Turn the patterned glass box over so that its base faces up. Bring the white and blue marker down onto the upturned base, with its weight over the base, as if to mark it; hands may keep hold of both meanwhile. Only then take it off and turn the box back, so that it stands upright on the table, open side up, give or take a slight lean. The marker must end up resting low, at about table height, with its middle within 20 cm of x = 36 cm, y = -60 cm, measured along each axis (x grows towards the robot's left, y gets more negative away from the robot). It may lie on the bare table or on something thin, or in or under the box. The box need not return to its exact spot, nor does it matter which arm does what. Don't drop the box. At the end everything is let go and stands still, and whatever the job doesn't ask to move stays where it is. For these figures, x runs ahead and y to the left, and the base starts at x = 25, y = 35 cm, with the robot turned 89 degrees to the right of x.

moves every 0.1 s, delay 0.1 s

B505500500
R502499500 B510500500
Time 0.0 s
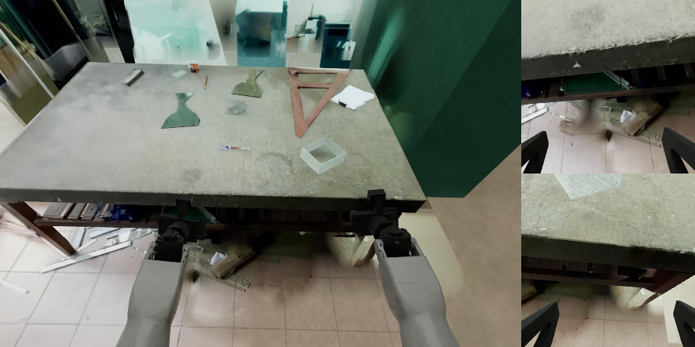C549 R589679361508559580599485501089e581653209 L442686356492563577599517496089e449653206 E500549

R502499500 B515500500
R502499500 B519500500
B520500500
B520500500
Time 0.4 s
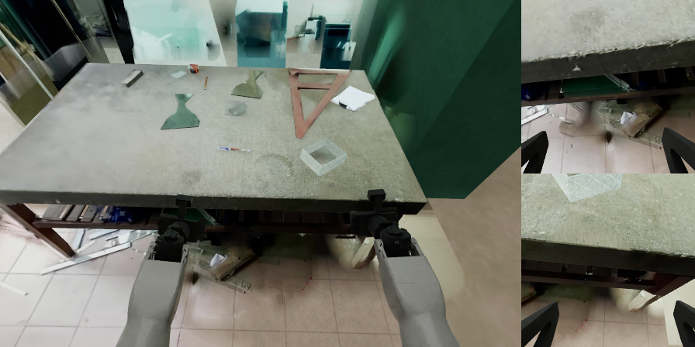C549 R589679361508559580599485501089e581653209 L442686356492563577599517496089e449653206 E500549

B520500500
B520500500
B520500500
B520500500
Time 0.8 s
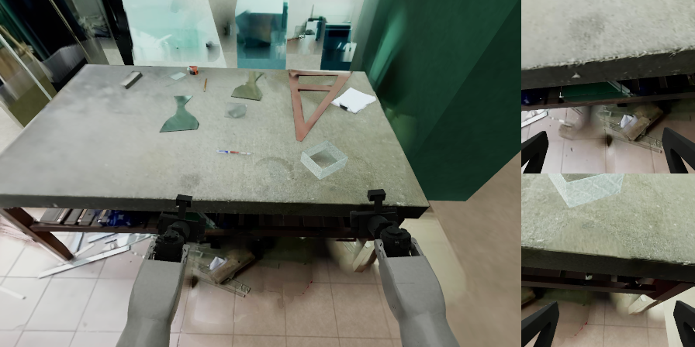C549 R589679361508559580599485501089e581653209 L442686356492563577599517496089e449653206 E500549

B520500500
B520500500
B520500500
B520500500
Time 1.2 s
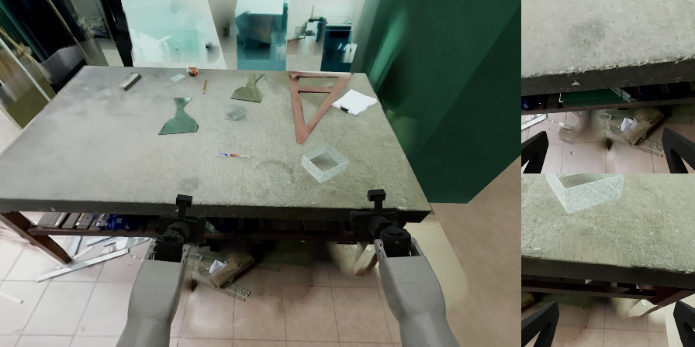C549 R589679361508559580599485501089e581653209 L442686356492563577599517496089e449653206 E500549

B520500500
B520500500
B520500500
B520500500
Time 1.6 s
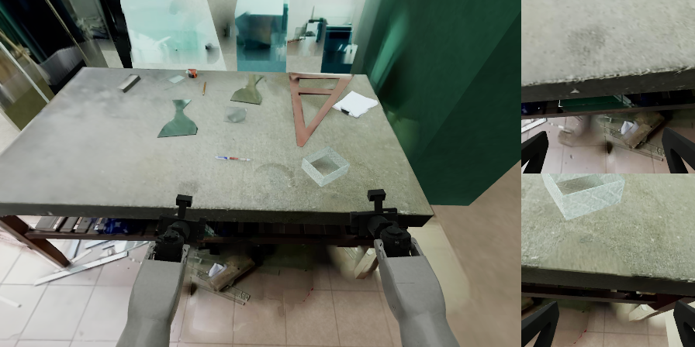C549 R589679361508559580599485501089e581653209 L442686356492563577599517496089e449653206 E500549

B520500500
B521500500
B521500500
B521500500
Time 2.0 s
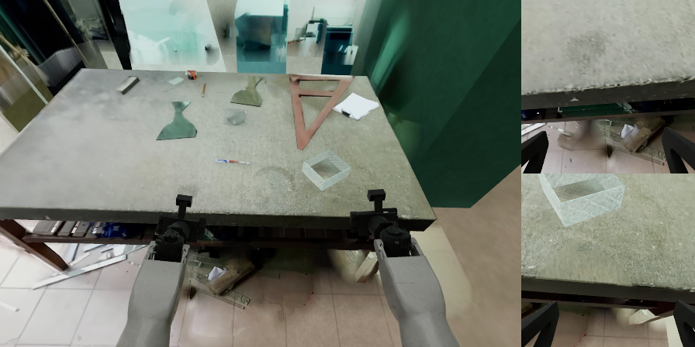C549 R589679361508559580599485501089e581653209 L442686356492563577599517496089e449653206 E500549

B520500500
B520500500
B520500500
B520500500
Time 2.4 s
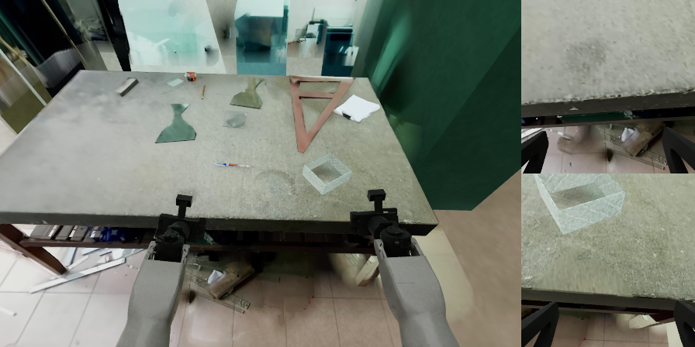C549 R589679361508559580599485501089e581653209 L442686356492563577599517496089e449653206 E500549

B520500500
B520500500
B520500500
B520500500
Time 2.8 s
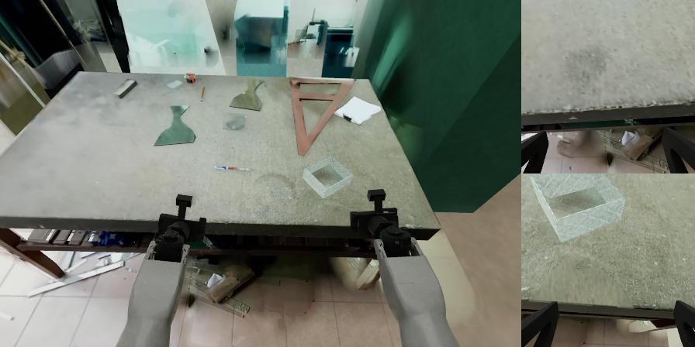C549 R589679361508559580599485501089e581653209 L442686356492563577599517496089e449653206 E500549

B520500500
B520500500
B520500500
B520500500
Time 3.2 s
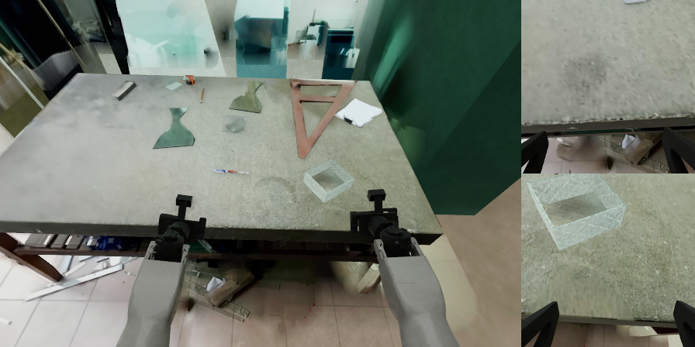C549 R589679361508559580599485501089e581653209 L442686356492563577599517496089e449653206 E500549

B520500500
B520500500
B520500500
B521500500
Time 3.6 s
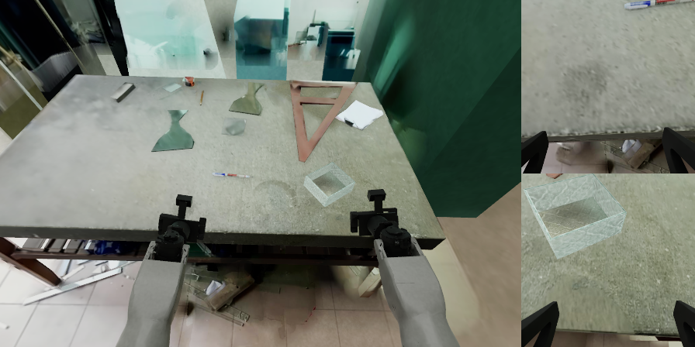C549 R589679361508559580599485501089e581653209 L442686356492563577599517496089e449653206 E500549

B521500500
B521500500
B520500500
B520500500
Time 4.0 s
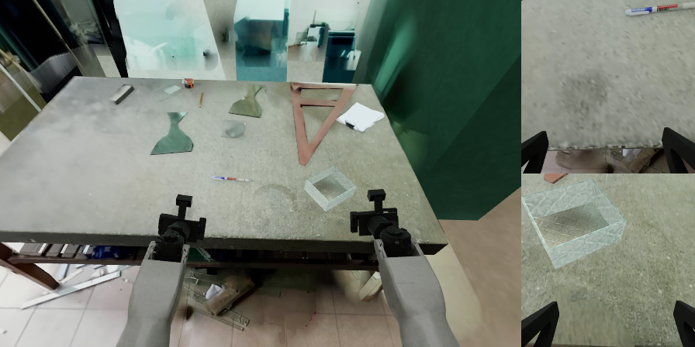C549 R589679361508559580599485501089e581653209 L442686356492563577599517496089e449653206 E500549

B520500500
B520500500
B520500500
B520500500
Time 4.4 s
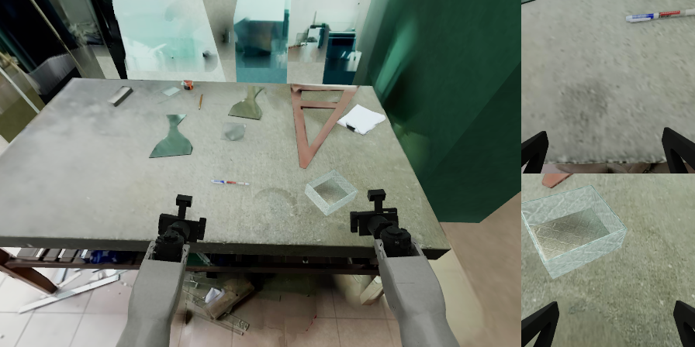C549 R589679361508559580599485501089e581653209 L442686356492563577599517496089e449653206 E500549

B520500500
B520500500
B520500500
B520500500
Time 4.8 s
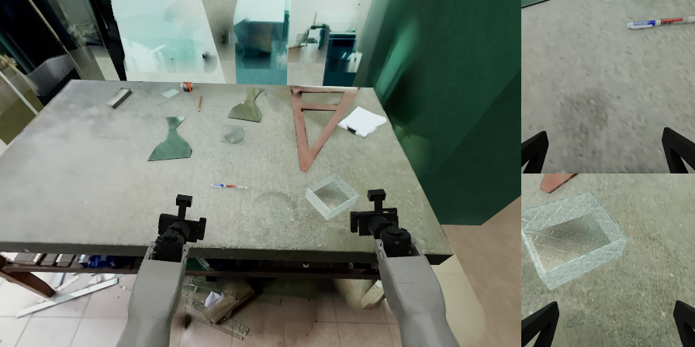C549 R589679361508559580599485501089e581653209 L442686356492563577599517496089e449653206 E500549

B520500500
B520500500
B520500500
B520500500
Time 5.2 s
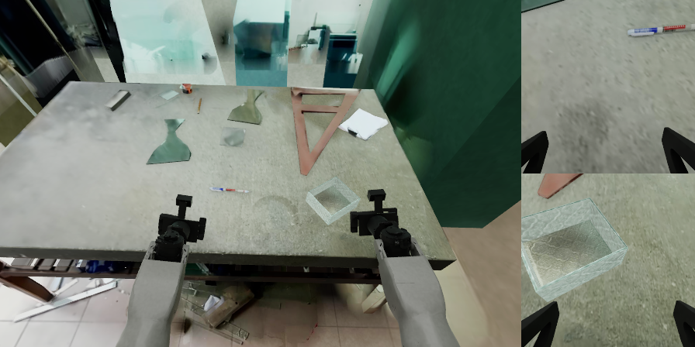C549 R589679361508559580599485501089e581653209 L442686356492563577599517496089e449653206 E500549

B520500500
B521500500
B521500500
B521500500
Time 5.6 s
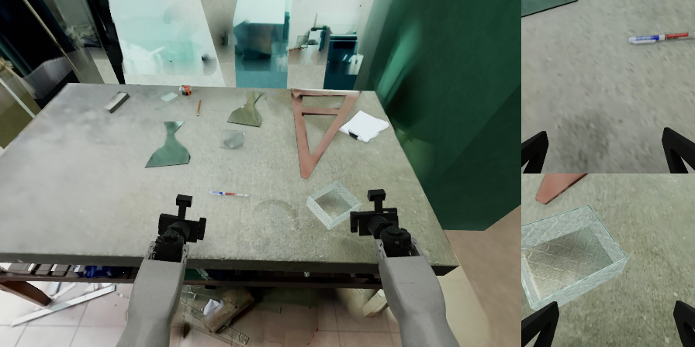C549 R589679361508559580599485501089e581653209 L442686356492563577599517496089e449653206 E500549

B520500500
B520500500
B520500500
B520500500
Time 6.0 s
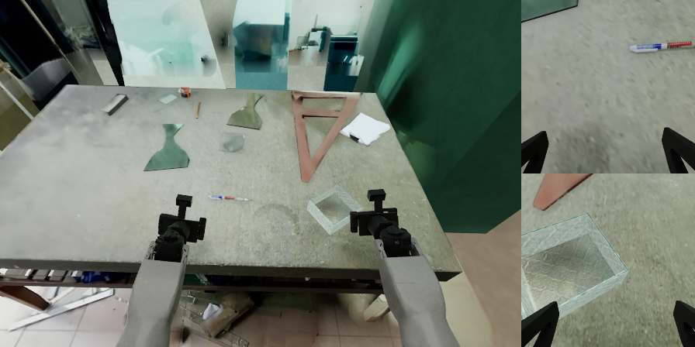C549 R589679361508559580599485501089e581653209 L442686356492563577599517496089e449653206 E500549

B520500500
B520500500
B520500500
B520500500
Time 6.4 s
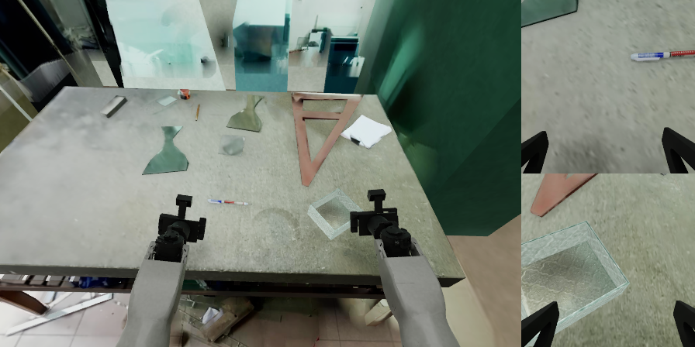C549 R589679361508559580599485501089e581653209 L442686356492563577599517496089e449653206 E500549

B520500500
B520500500
B520500500
B520500500
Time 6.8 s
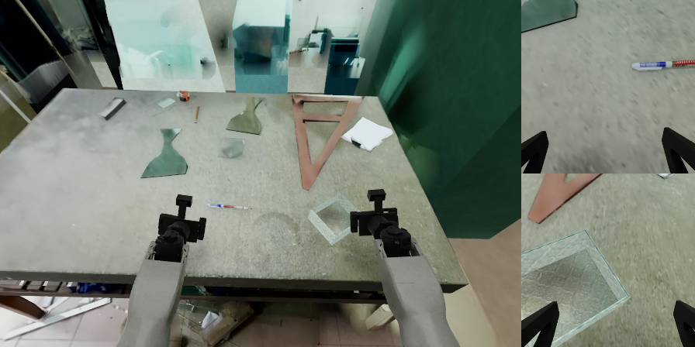C549 R589679361508559580599485501089e581653209 L442686356492563577599517496089e449653206 E500549

B520500500
B520500500
B520500500
B521500500
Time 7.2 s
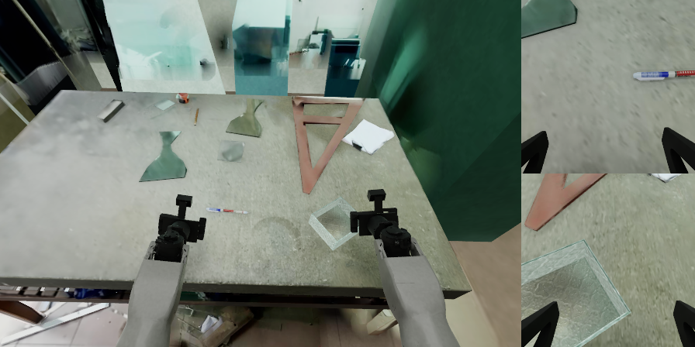C549 R589679361508559580599485501089e581653209 L442686356492563577599517496089e449653206 E500549

B521500500
B521500500
B520500500
B520500500
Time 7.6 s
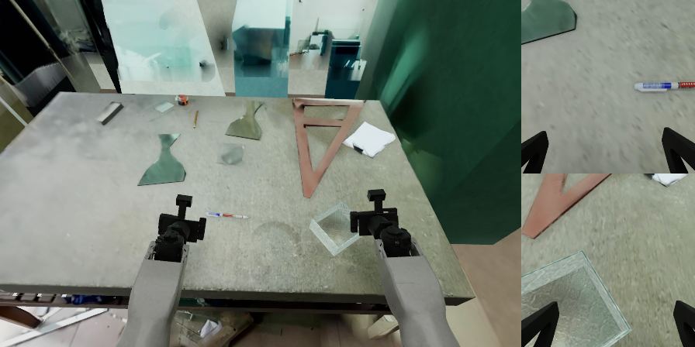C549 R589679361508559580599485501089e581653209 L442686356492563577599517496089e449653206 E500549

B520500500
B520500500
B520500500
B520500500
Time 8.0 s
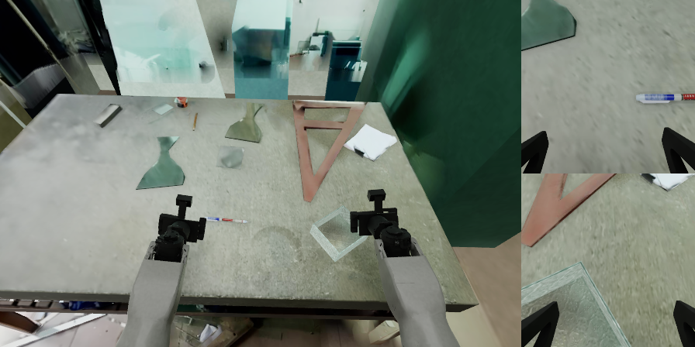C549 R589679361508559580599485501089e581653209 L442686356492563577599517496089e449653206 E500549

B520500500
B520500500
B520500500
B520500500
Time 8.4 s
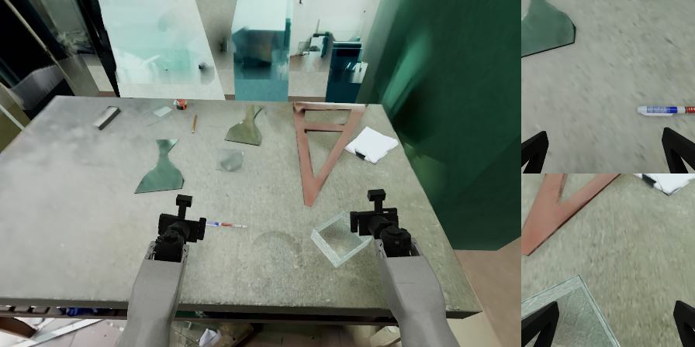C549 R589679361508559580599485501089e581653209 L442686356492563577599517496089e449653206 E500549

B520500500
B520500500
B520500500
B520500500
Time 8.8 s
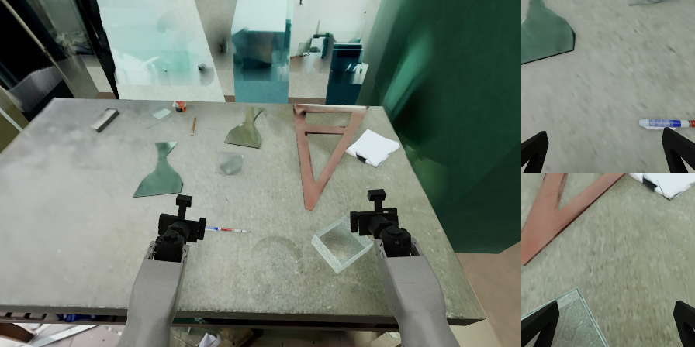C549 R589679361508559580599485501089e581653209 L442686356492563577599517496089e449653206 E500549

B520500500
B521500500
B521500500
B521500500
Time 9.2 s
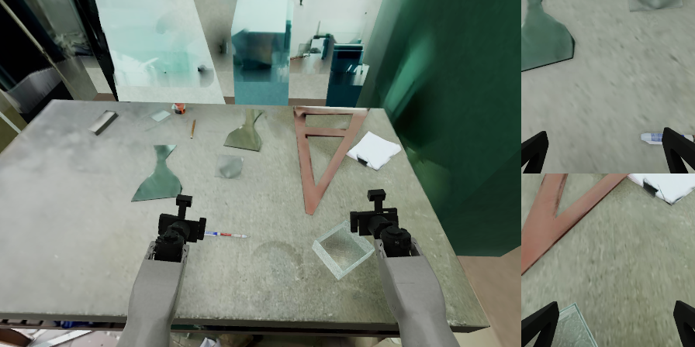C549 R589679361508559580599485501089e581653209 L442686356492563577599517496089e449653206 E500549

B520500500
B520500500
B515500500
B510500500
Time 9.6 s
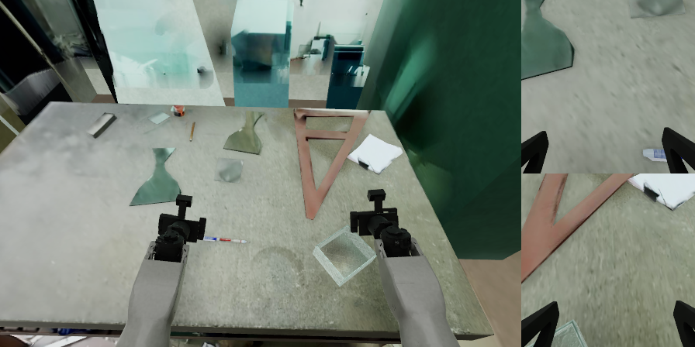C549 R589679361508559580599485501089e581653208 L442686356492563577599517496089e449653206 E500549

B506500500
hold
hold
hold
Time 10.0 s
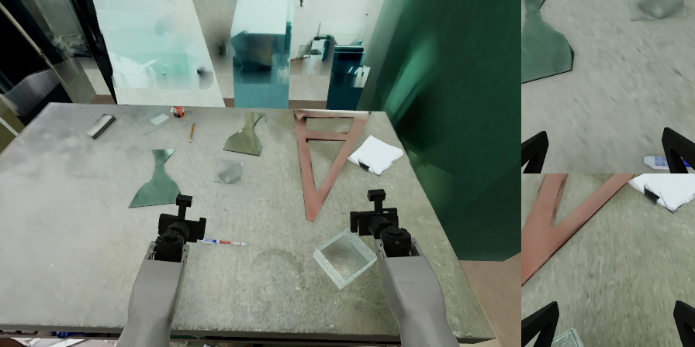C549 R589679361508559580599485501089e581653209 L442686356492563577599517496089e448653206 E500549

hold
R499499497500497500460 L502499500499502500460
R498499494499495499460 L504499500499504501460
R497497485498489497473 L509498499498509502472
R495497479497483497494 L512497498497513502492
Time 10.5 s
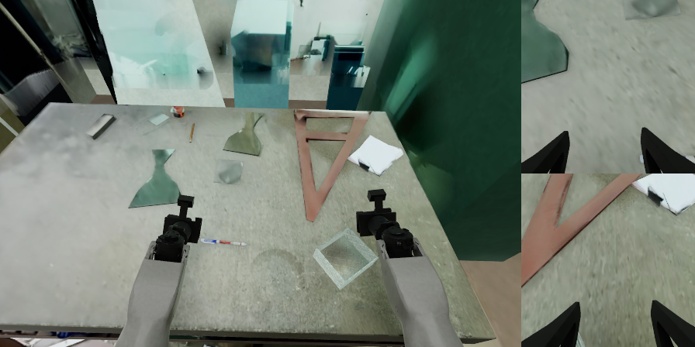C549 R588678360504559580599485506050e585652207 L444686356496564576598516492051e446653206 E500549

R495498469495476495500 L516496498495518503500
R497498463494471493500 L517496499495522504500
R494499458493465492500e588465484 L518496501495525505500
R488500452492458492500e595456490 L516498501494526506500
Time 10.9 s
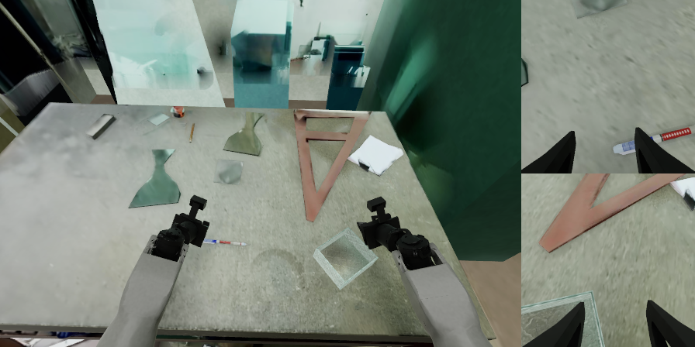C549 R585678350485564575592482534048e603648202 L454687354515570570592516464046e432650209 E500549

R486504448491453491500e598447498 L515501502494527506500
R488507446491450490500e595443506 L513502502494527506500
R493507453491457491500e580449508 L502499504497515505500
R494510452490453490500e576446518 L499500506498514504500
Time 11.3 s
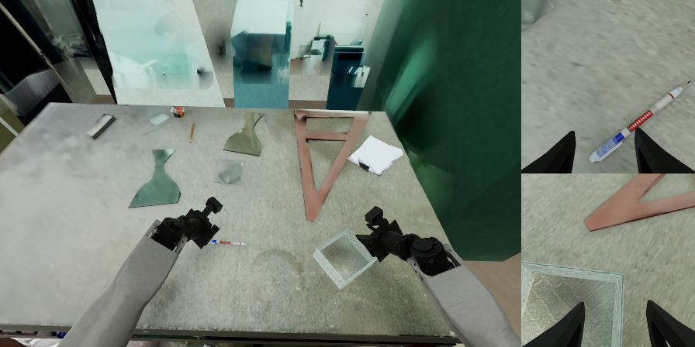C549 R580678341465568564575480563048e622639201 L463688352534577554572516432046e414642219 E500549

R496512452490449490500e570446528 L508505503496521503500
R498514458490446489500e559450540 L513513498492527504500
R504515464490445488500e546457547 L501506507495525506500
R509514475492450489500e530468551 L495504512496525506500
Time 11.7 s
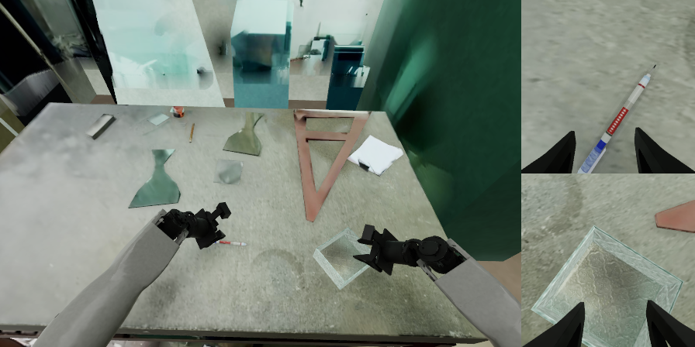C549 R574683327445576535536484592048e638628207 L470693350546582534546510412046e407636230 E500549

R513508489495464491500e517479541 L495500510498514503500
R510509494495465492500e505488540 L497505507497515503500
R506509499495469494500 L501512500495521503500
R502505506498479496500 L500511501496514503500
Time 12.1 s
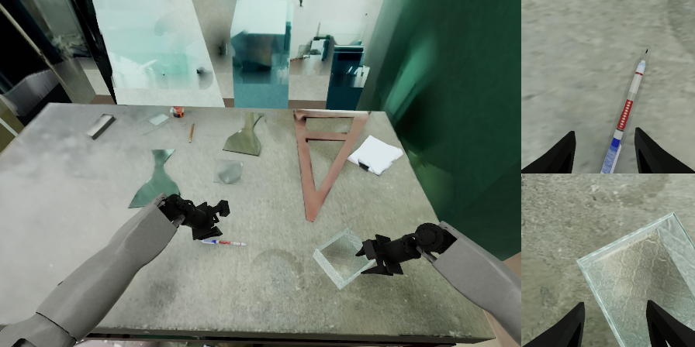C549 R576688320445583499487492599048e644621221 L469696351549586516520507402046e404631242 E500549

R500505507498478497500 L499503509498512502500
R499507503497477497500 L500504506497515502500
R499509505497479497500 L498509504496516503500
R497503507499487499500 L501504505498510501500
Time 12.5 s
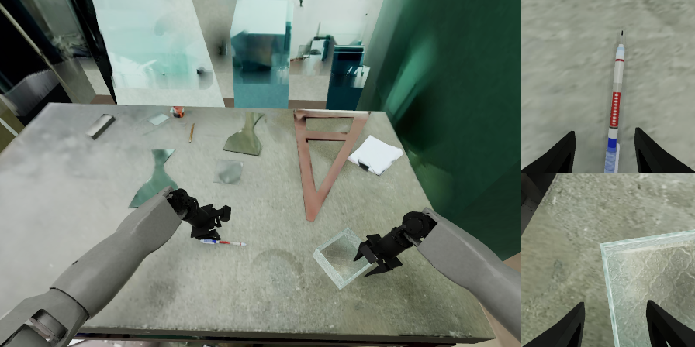C549 R577692319453585478456499590048e640622232 L468700351547588500499501400046e406628251 E500549

R498501506499492499500 L502502504499506500500
R500501503500496499500 L501500503500503500500
R501501501e502496505
Re503495503
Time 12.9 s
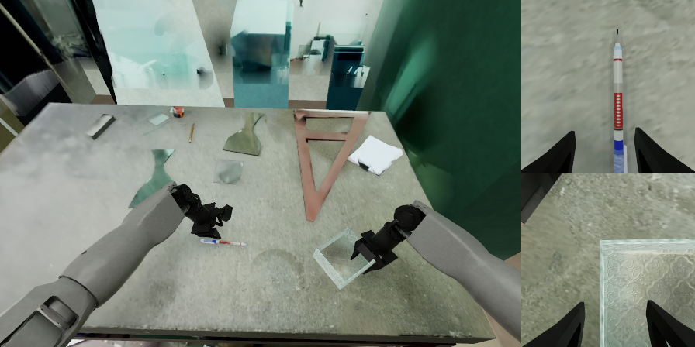C549 R576693321457586472446500584048e638623237 L469701352547588496491500400046e409627255 E500549

R501499501
R502498503
R501498503
hold
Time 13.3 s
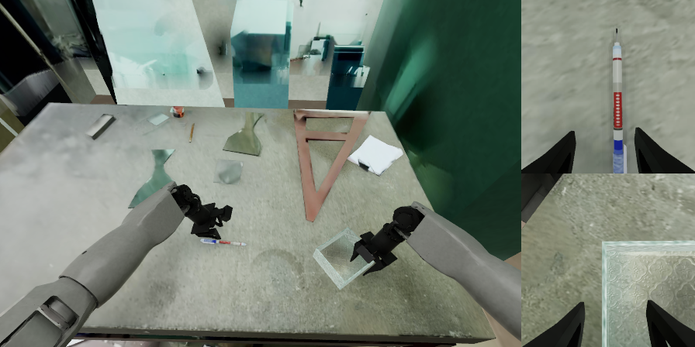C549 R576694320457586472446501584048e638622237 L469701352547588496491500400046e409627255 E500549

hold
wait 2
R503503498 L503503497
R505507497 L506506494
R507514496499499500500 L508513491
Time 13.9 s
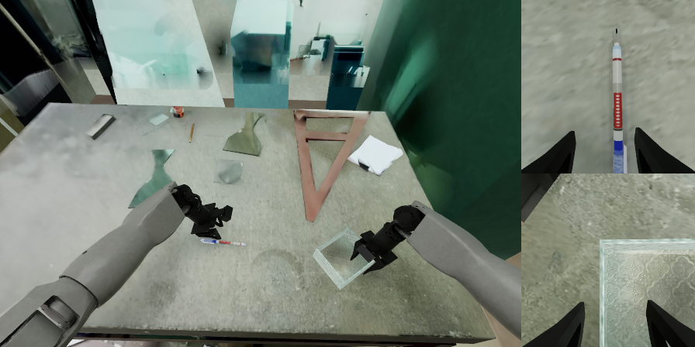C549 R577694321457586473446500584048e638622237 L469701352547588496490500400046e409627255 E500549

R509520495 L510518489
R505524495 L508521490499499500500
R501524495e496503502 L506521493
R498520495e496502503 L502516497
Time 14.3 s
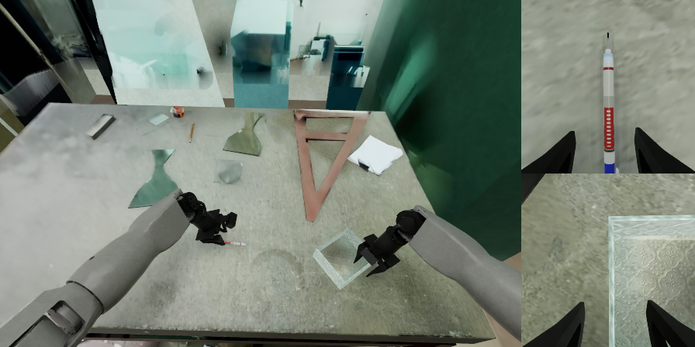C549 R580700320457586472446500584048e638622237 L472707349547588496491500400046e411629253 E500549

R499514497 L500512499
R499506503 L500508499
R499503503 L500505499
R499502501 L500502499
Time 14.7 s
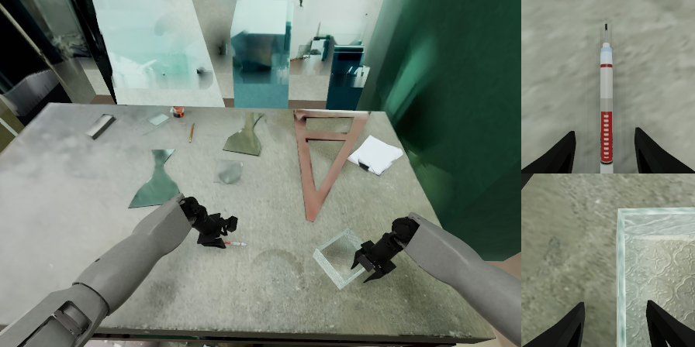C549 R580706319457586471446501584048e637623238 L472711349547588496491500400046e413630253 E500549

L500502500
hold
R498500500
hold
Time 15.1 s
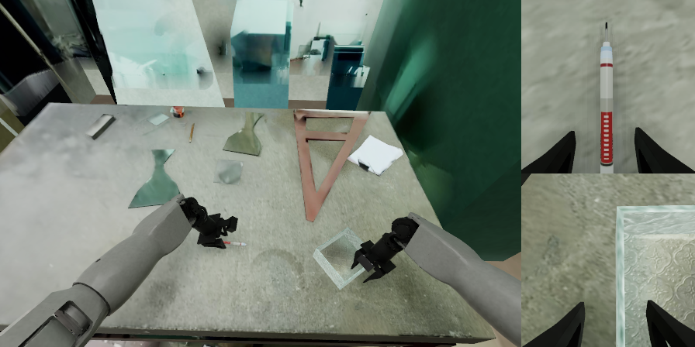C549 R580706319457586471445501584048e636623238 L472712349547588496491500400046e413631253 E500549

hold
hold
hold
R500500500500500500460 L500500500500500500460
R500500500500500500460 L500500500500500500460
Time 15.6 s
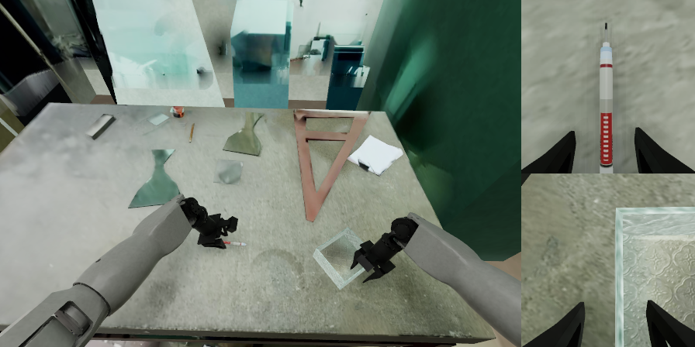C549 R580706319457586471445501584041e636623238 L472712349547588496491500400040e413631253 E500549

R500500500500500500466 L500500500500500500467
R500500500500500500487 L500500500500500500487
L500501499500500500491
L500500500500500500491
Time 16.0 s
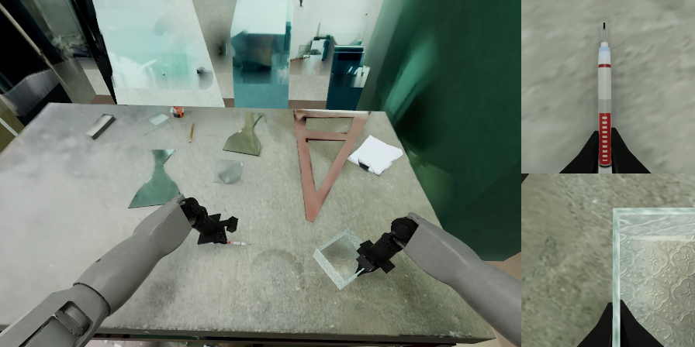C549 R580706319457586471445500584005e636623238 L472712349547588496491500400010e413631253 E500549

L500500500500500500491
hold
R500497499 L500496500
R500494499 L500492500
R501487500499501500496 L499482500
R500480500500503501496 L499473500
R498470504500508504496 L496460502501501501491
R496462507500513506496 L496452502501502500491
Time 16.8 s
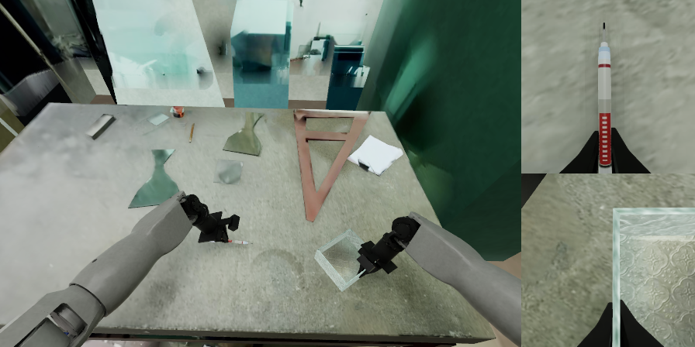C549 R580703317457585470448504585005e638622236 L474706347546588495490500401010e410629253 E500549

R495458509498518511496 L498442502500504500491
R494458507497521515496 L499435504501504500491
R493461506493523519496 L501430506502504500491
R492464503489523522496 L503429505502504500491
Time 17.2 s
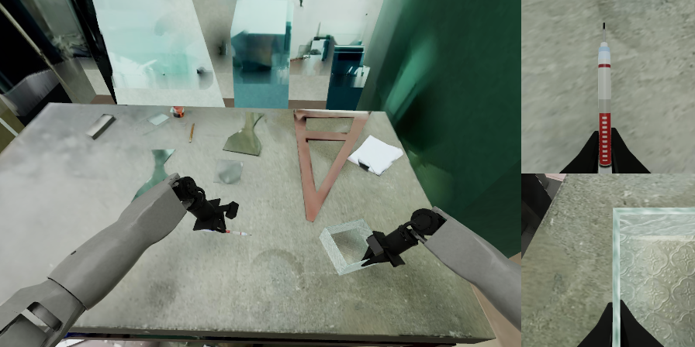C549 R578687320437575480472502596005e643620231 L474685347546589492485499401010e404624254 E500549

R490465505485523526496 L505433504501505500491
R488465507483522529496 L507435503501505500491
R487467507480520529496 L510439504501504500491
R485467507479519530496 L513441504501505500491
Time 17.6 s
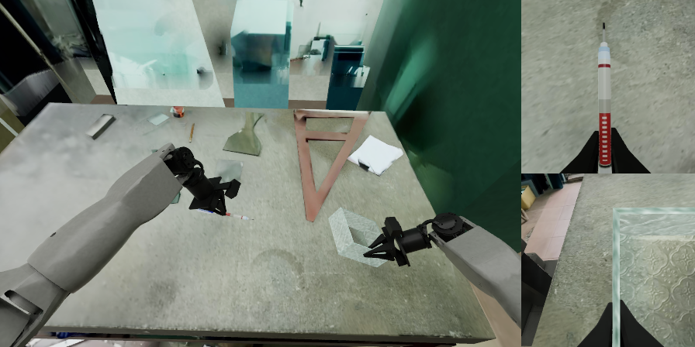C549 R575674323411546492501520598005e643622224 L476660347544589489478499402010e400618259 E500549

R484467508476517529496 L516446504501505500491e492472524
R484467508475515529496 L518448504501505499491e492469525
R485468509475511529496 L520450503501505500491
R485467510475509530496 L519450506502504500491
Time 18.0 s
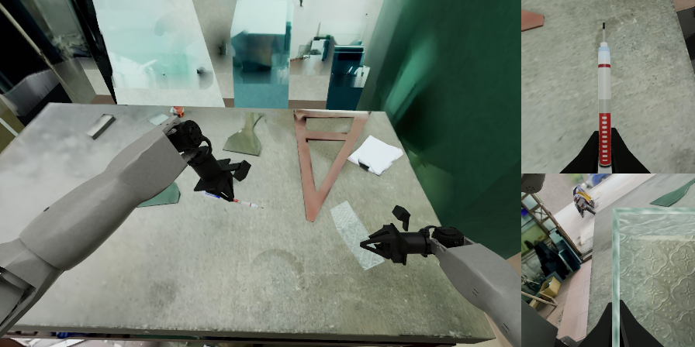C549 R570663326401509506510555583005e636629220 L483642347544589485471498404010e399610267 E500549

R486468511479505531496 L525456505502504500491
R486467511483503533496 L531463502501505500491e506474527
R486467512487501534496 L535470500501505500491e506471528
R487467512491500535496 L534469501500504500491e508471528
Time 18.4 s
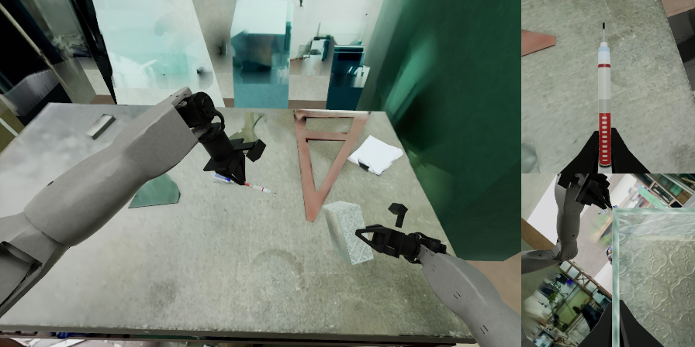C549 R565654330405473516489578562005e625637218 L492629348542589484466499406010e402603276 E500549

R488468513493500536496 L534466507502503500491
R489468515494501536496 L537469507502502499491
R491468515494501537496 L541481502
R491470514494501537496e461514508 L541491498e518484521
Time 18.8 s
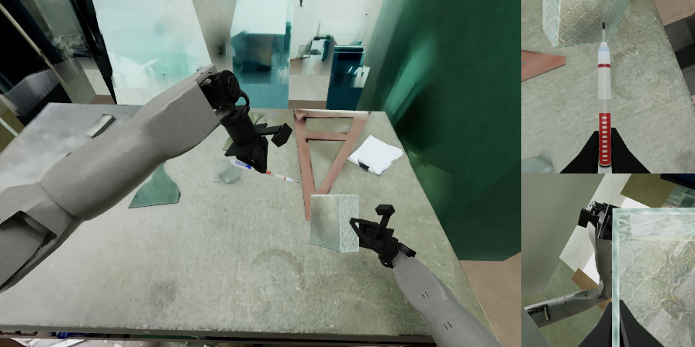C549 R560646335426437524455573552005e609645220 L506617349542589484463501407010e407595285 E500549

R492474514494501537496e463511507 L540494499e517481521
R493475513494500535496 L539490502
R498478513494501535496 L538488507
R497480511494501536496 L540496503
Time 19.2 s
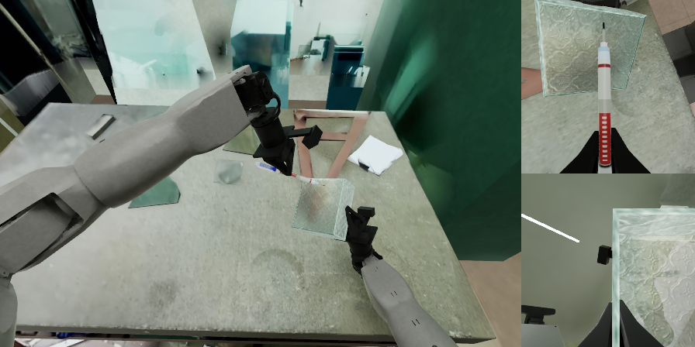C549 R557639340462414534426550546005e594650221 L520617349542589483463499407010e415592292 E500549

R495486507494500534496e463506498 L539503499e523493514
R495489505494500532496e471504497 L535508498e520492513
R498490503496500525496 L527504500
R504490502497501522496 L522499504
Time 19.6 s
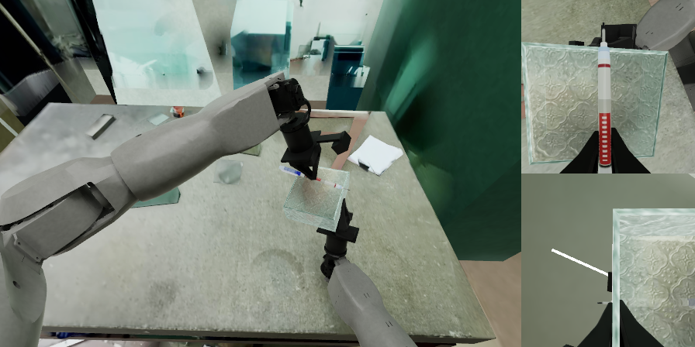C549 R555637344502410544412519543005e579653219 L535621348541589482461499408010e425591297 E500549

R503491500498500517496 L516501502
R498493499499499512496e493501497 L512503500
R498494499500499506496e501500500 L508503500
R502493500501500503496 L505502501e500493503
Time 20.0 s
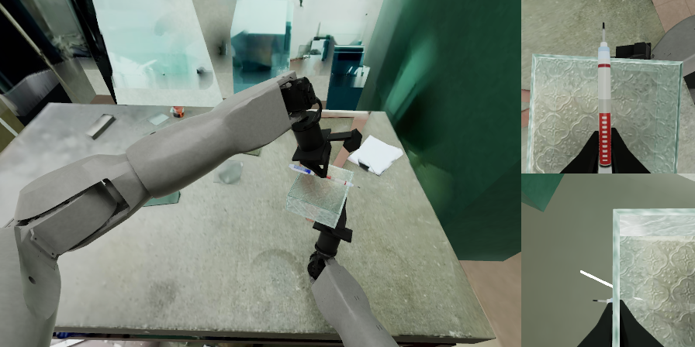C549 R556636344521415549410502543005e573653217 L541621349542589483462500407010e429591299 E500549

R503491501 L502500501e498492503
R503492501 L499498501
R502492501 L499494503
R501492500 L499496502
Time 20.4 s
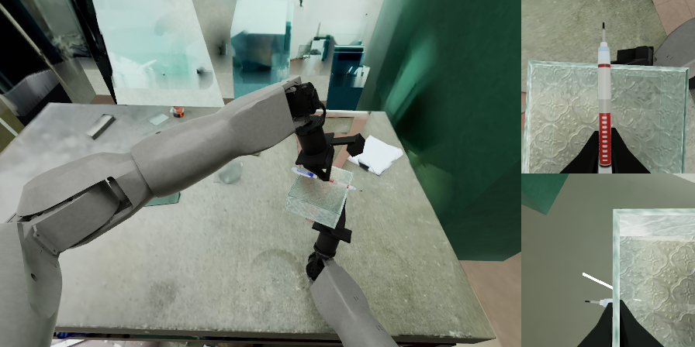C549 R556636344522416549410501543005e573653217 L542622348542589483462500408010e430590299 E500549

R501493501
R501495501
R501497501
hold
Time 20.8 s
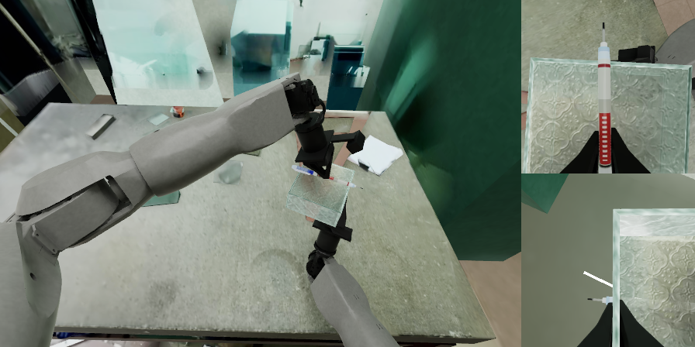C549 R556635344523415548410500543005e573653218 L542621349542589483462500407010e430590299 E500549

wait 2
L500503500
L500506500
L500507500
L500507499
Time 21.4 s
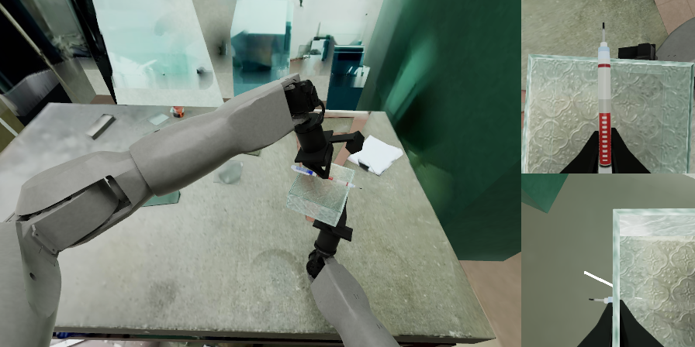C549 R556634344523415548410500543005e573653218 L542622349542589483462500407010e430590299 E500549

L500509499
L500509499
L500509500
L500509500
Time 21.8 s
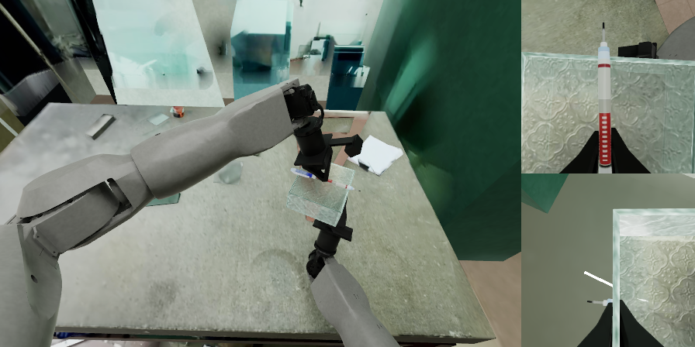C549 R557634344523415548410500543005e573653218 L542624349542589483462500407010e430591299 E500549

L500510500
L500511500
L500500500
L500500500500500500491
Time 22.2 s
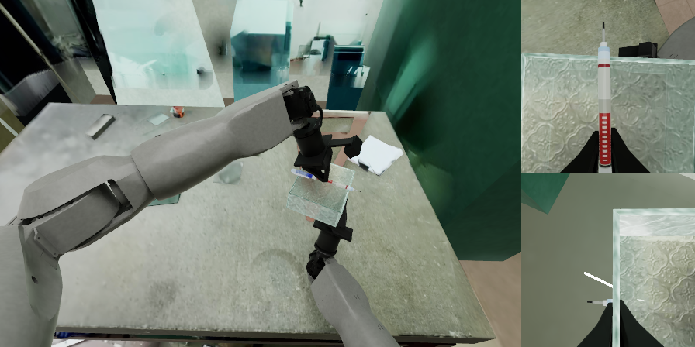C549 R557635344523415548410500543005e573653218 L542625349543589483462500408010e430591299 E500549

hold
L500502500
L500502500
L500502500
L500502500
L500502500
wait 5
L500499500
L499493500
L498487499
R499500500501500497496 L493477497
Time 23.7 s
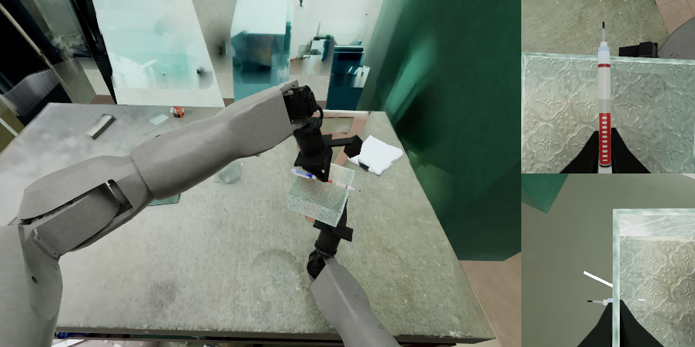C549 R557635344522415548410500543005e574653218 L542625349543589483462500407010e429591299 E500549

R500500499502500494496 L488470493
R501503498503500488496 L477467488
R504507496503501483496 L467467485e462480493
R505510494505501476496 L456477478e452483485
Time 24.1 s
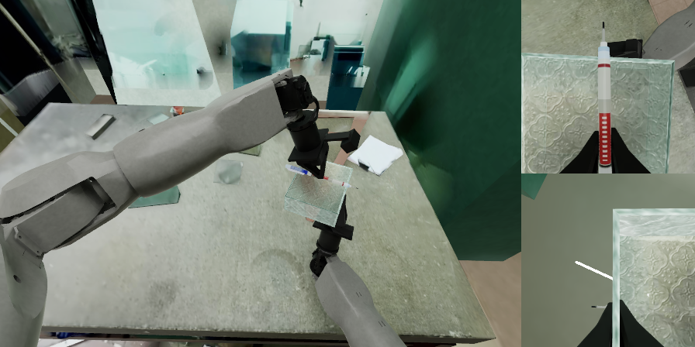C549 R555633343511411543410509542005e577653219 L536617345542589483462500408010e423588297 E500549

R507510492507501471496e552490509 L449485477
R509511490508501467496e561487509 L447496473
R515510488509502464496e564483506 L446505469
R519513484510502461496e564480501 L446514468
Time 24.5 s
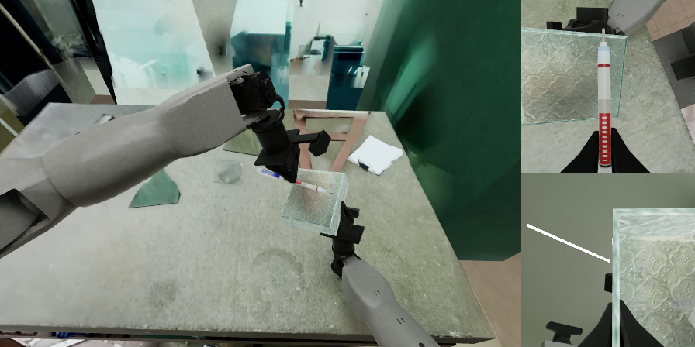C549 R553636340474410534419539543005e593649222 L517613336542589484462501407010e404584289 E500549

R521515482511502461496e564477496 L446519467
R520518480511502461496e562475494 L447525469e452499453
R521519480511502461496e560472491 L449530469e456499451
R523521480512502461496e557470489 L452536470
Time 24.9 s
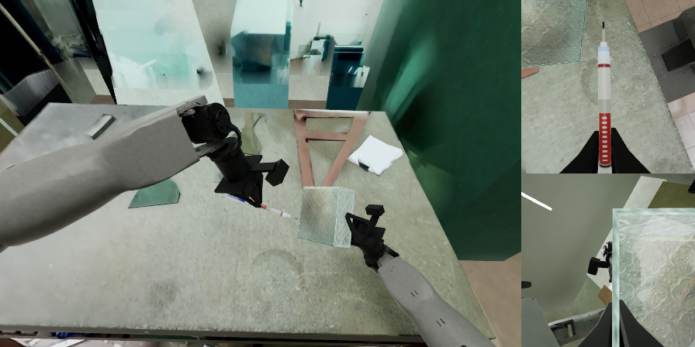C549 R556642333432430523447568551005e614642222 L498622325542589484462502408010e387585273 E500549

R524523480512501462496e555468487 L456541470
R525525482514502463496e549468489 L463544474
R524525484516502465496e543469490 L468545477
R522526486520499469496 L474547481
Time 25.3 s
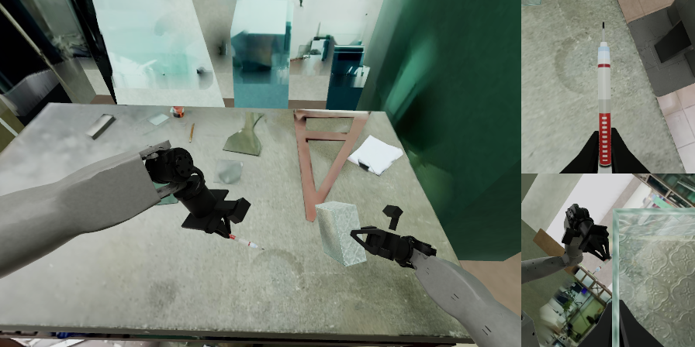C549 R562652326405473514488575565005e632631219 L482639315542589484462501407010e375586257 E500549

R519527487522497471496 L478549481
R515531490523495471496 L482550485
R514530491523493471496 L485550488
R514532495522490471496 L489550491e503518486
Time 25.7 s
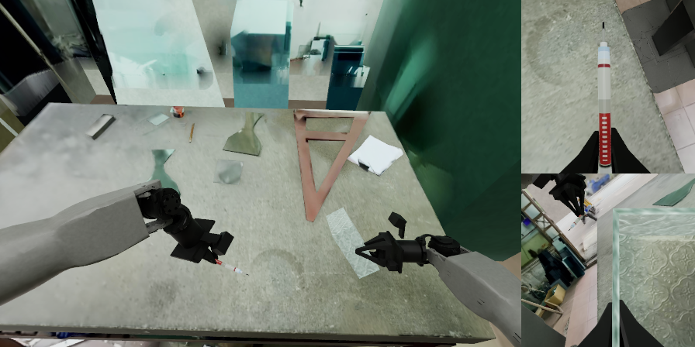C549 R567667320401516505513552585005e644622218 L474659309542589483462501408010e371589247 E500549

R513532497521489470496 L492550492498499498491e506521489
R511534500520488470496 L497552493
R508533500518486471496 L499552493
R506534501515485473496 L502546496
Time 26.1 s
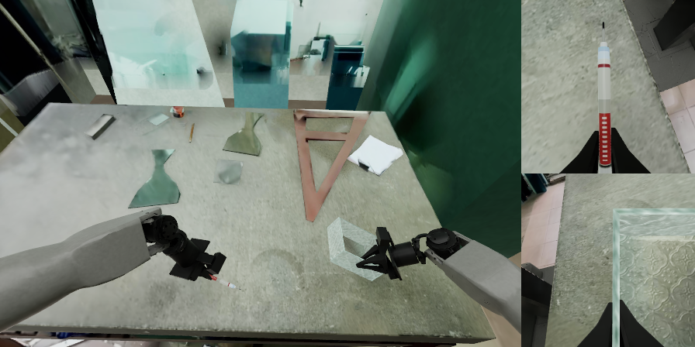C549 R572683317419559498511520597005e649616222 L469680306543589483463500407010e373596243 E500549

R504534503513485476496 L504542499
R502530505510486482496e490508514 L504539501
R500527506507487487496e487511514 L504537502
R498523505504491494496 L504533501
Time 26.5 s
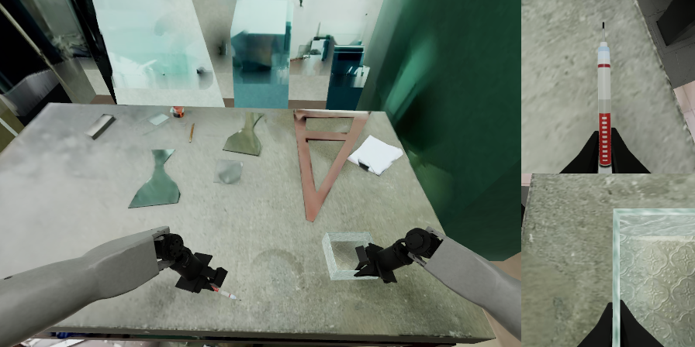C549 R574698316445583493492503600005e647616227 L469698305543589483463500407010e377603244 E500549

R498520503502493498496 L505529501
R500515503501496500496 L505520502e511515499
R502511503 L504514503e509513499
R501506504 L504508502
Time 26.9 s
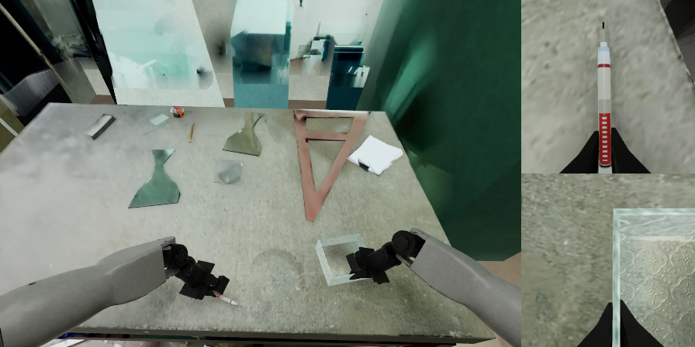C549 R573705316451586489482502598005e644619231 L469710304543589483463500407010e381608244 E500549

R502506502 L504504502
R502506500 L503499504
R502505499 L503497505
R503505499 L503497505
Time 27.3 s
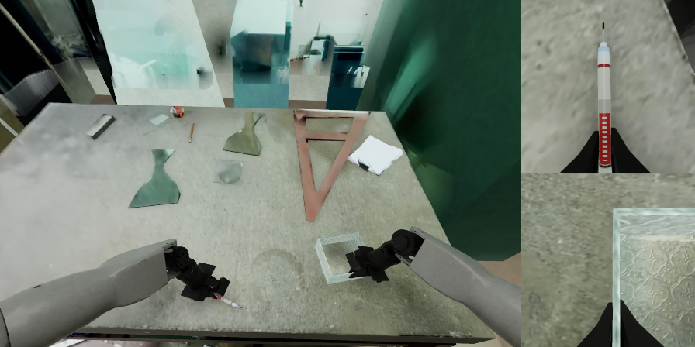C549 R573705317450586490482501598005e643619231 L469712304543588482462499407010e383610243 E500549

R503505499 L503497505
R503505499 L503497505
R502504498 L502498504
R502503498 L502498502
R501502498 L501499501
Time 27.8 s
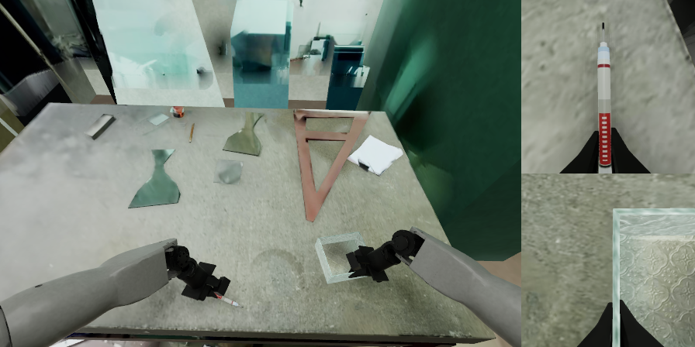C549 R573706318449586491482500598005e643619231 L470712304543588482463500407010e383610244 E500549

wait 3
R501500499500500500540 L500496500500500500540
R501500499500500500540 L500493500500500500540
R500487499500500500540 L499479499500500500540
R500474498500500500537 L498467497500500500533
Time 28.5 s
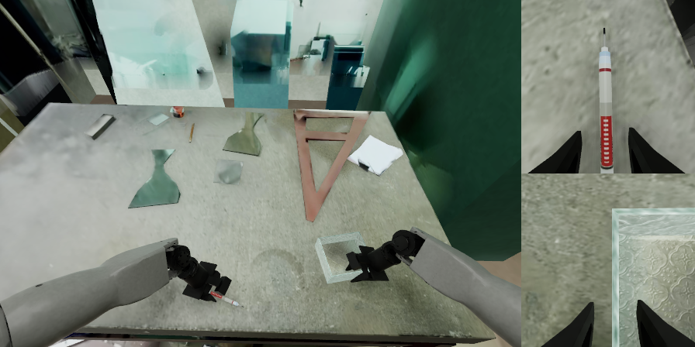C549 R573705318449586491483500599040e644619231 L471710304544588482462500407043e382610244 E500549

R504457496500500500524 L493459497501500500520
R509448494500500499511 L489460495501500501510
R513452490 L487467489
R515462485 L487473486
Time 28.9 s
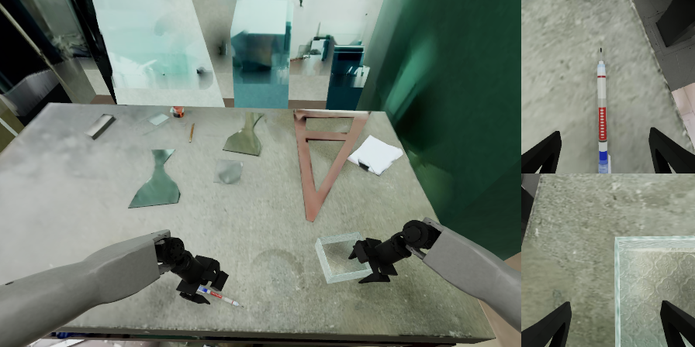C549 R573688317448585492483500599069e650612229 L469696303544588483462501407069e376603241 E500549

R513478484 L488483487
R511490484 L490490489
R505496491 L494496494
R502499495 L498499497
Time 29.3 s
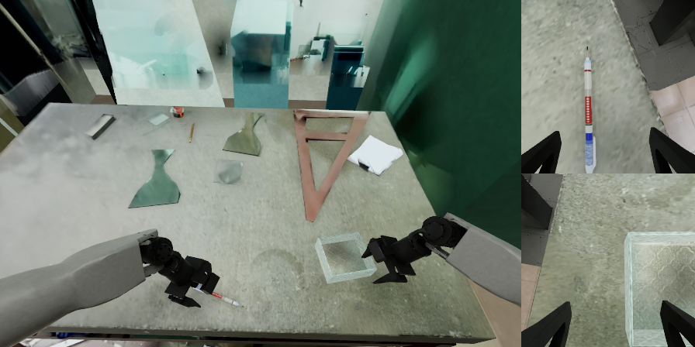C549 R578680313449586491483500599069e656605226 L465690299543589483462501407069e372597238 E500549

L501500498
L501500498
L501500498
L501500498
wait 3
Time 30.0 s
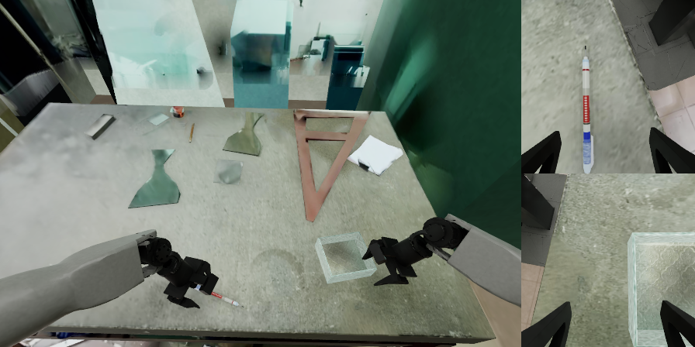C549 R578680312449586491483500599069e657604225 L464690299543589483462500407069e371597238 E500549

hold
hold
hold
hold
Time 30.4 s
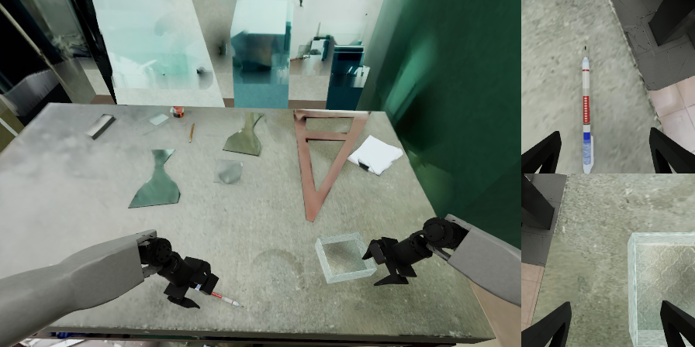C549 R578680312449586491483500599069e657604225 L465690299543589483462500407069e371597238 E500549

hold
hold
hold
hold
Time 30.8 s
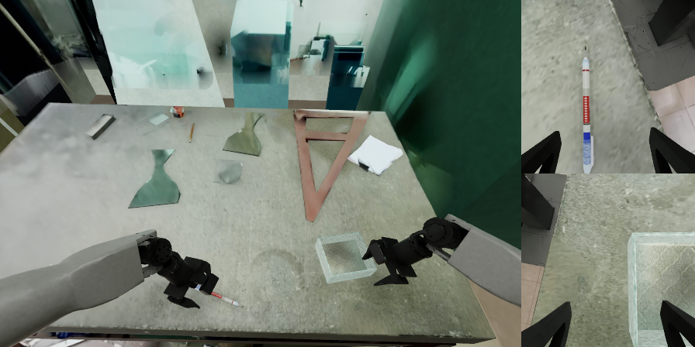C549 R578680312449586491483500599069e657604225 L465690299543589483462500407069e371597238 E500549

hold
hold
hold
hold
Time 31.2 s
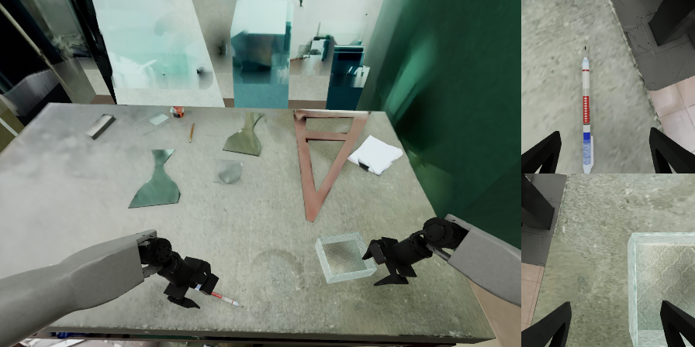C549 R578680312449586491483500599069e657604225 L465690299543589483462500407069e371597238 E500549

done
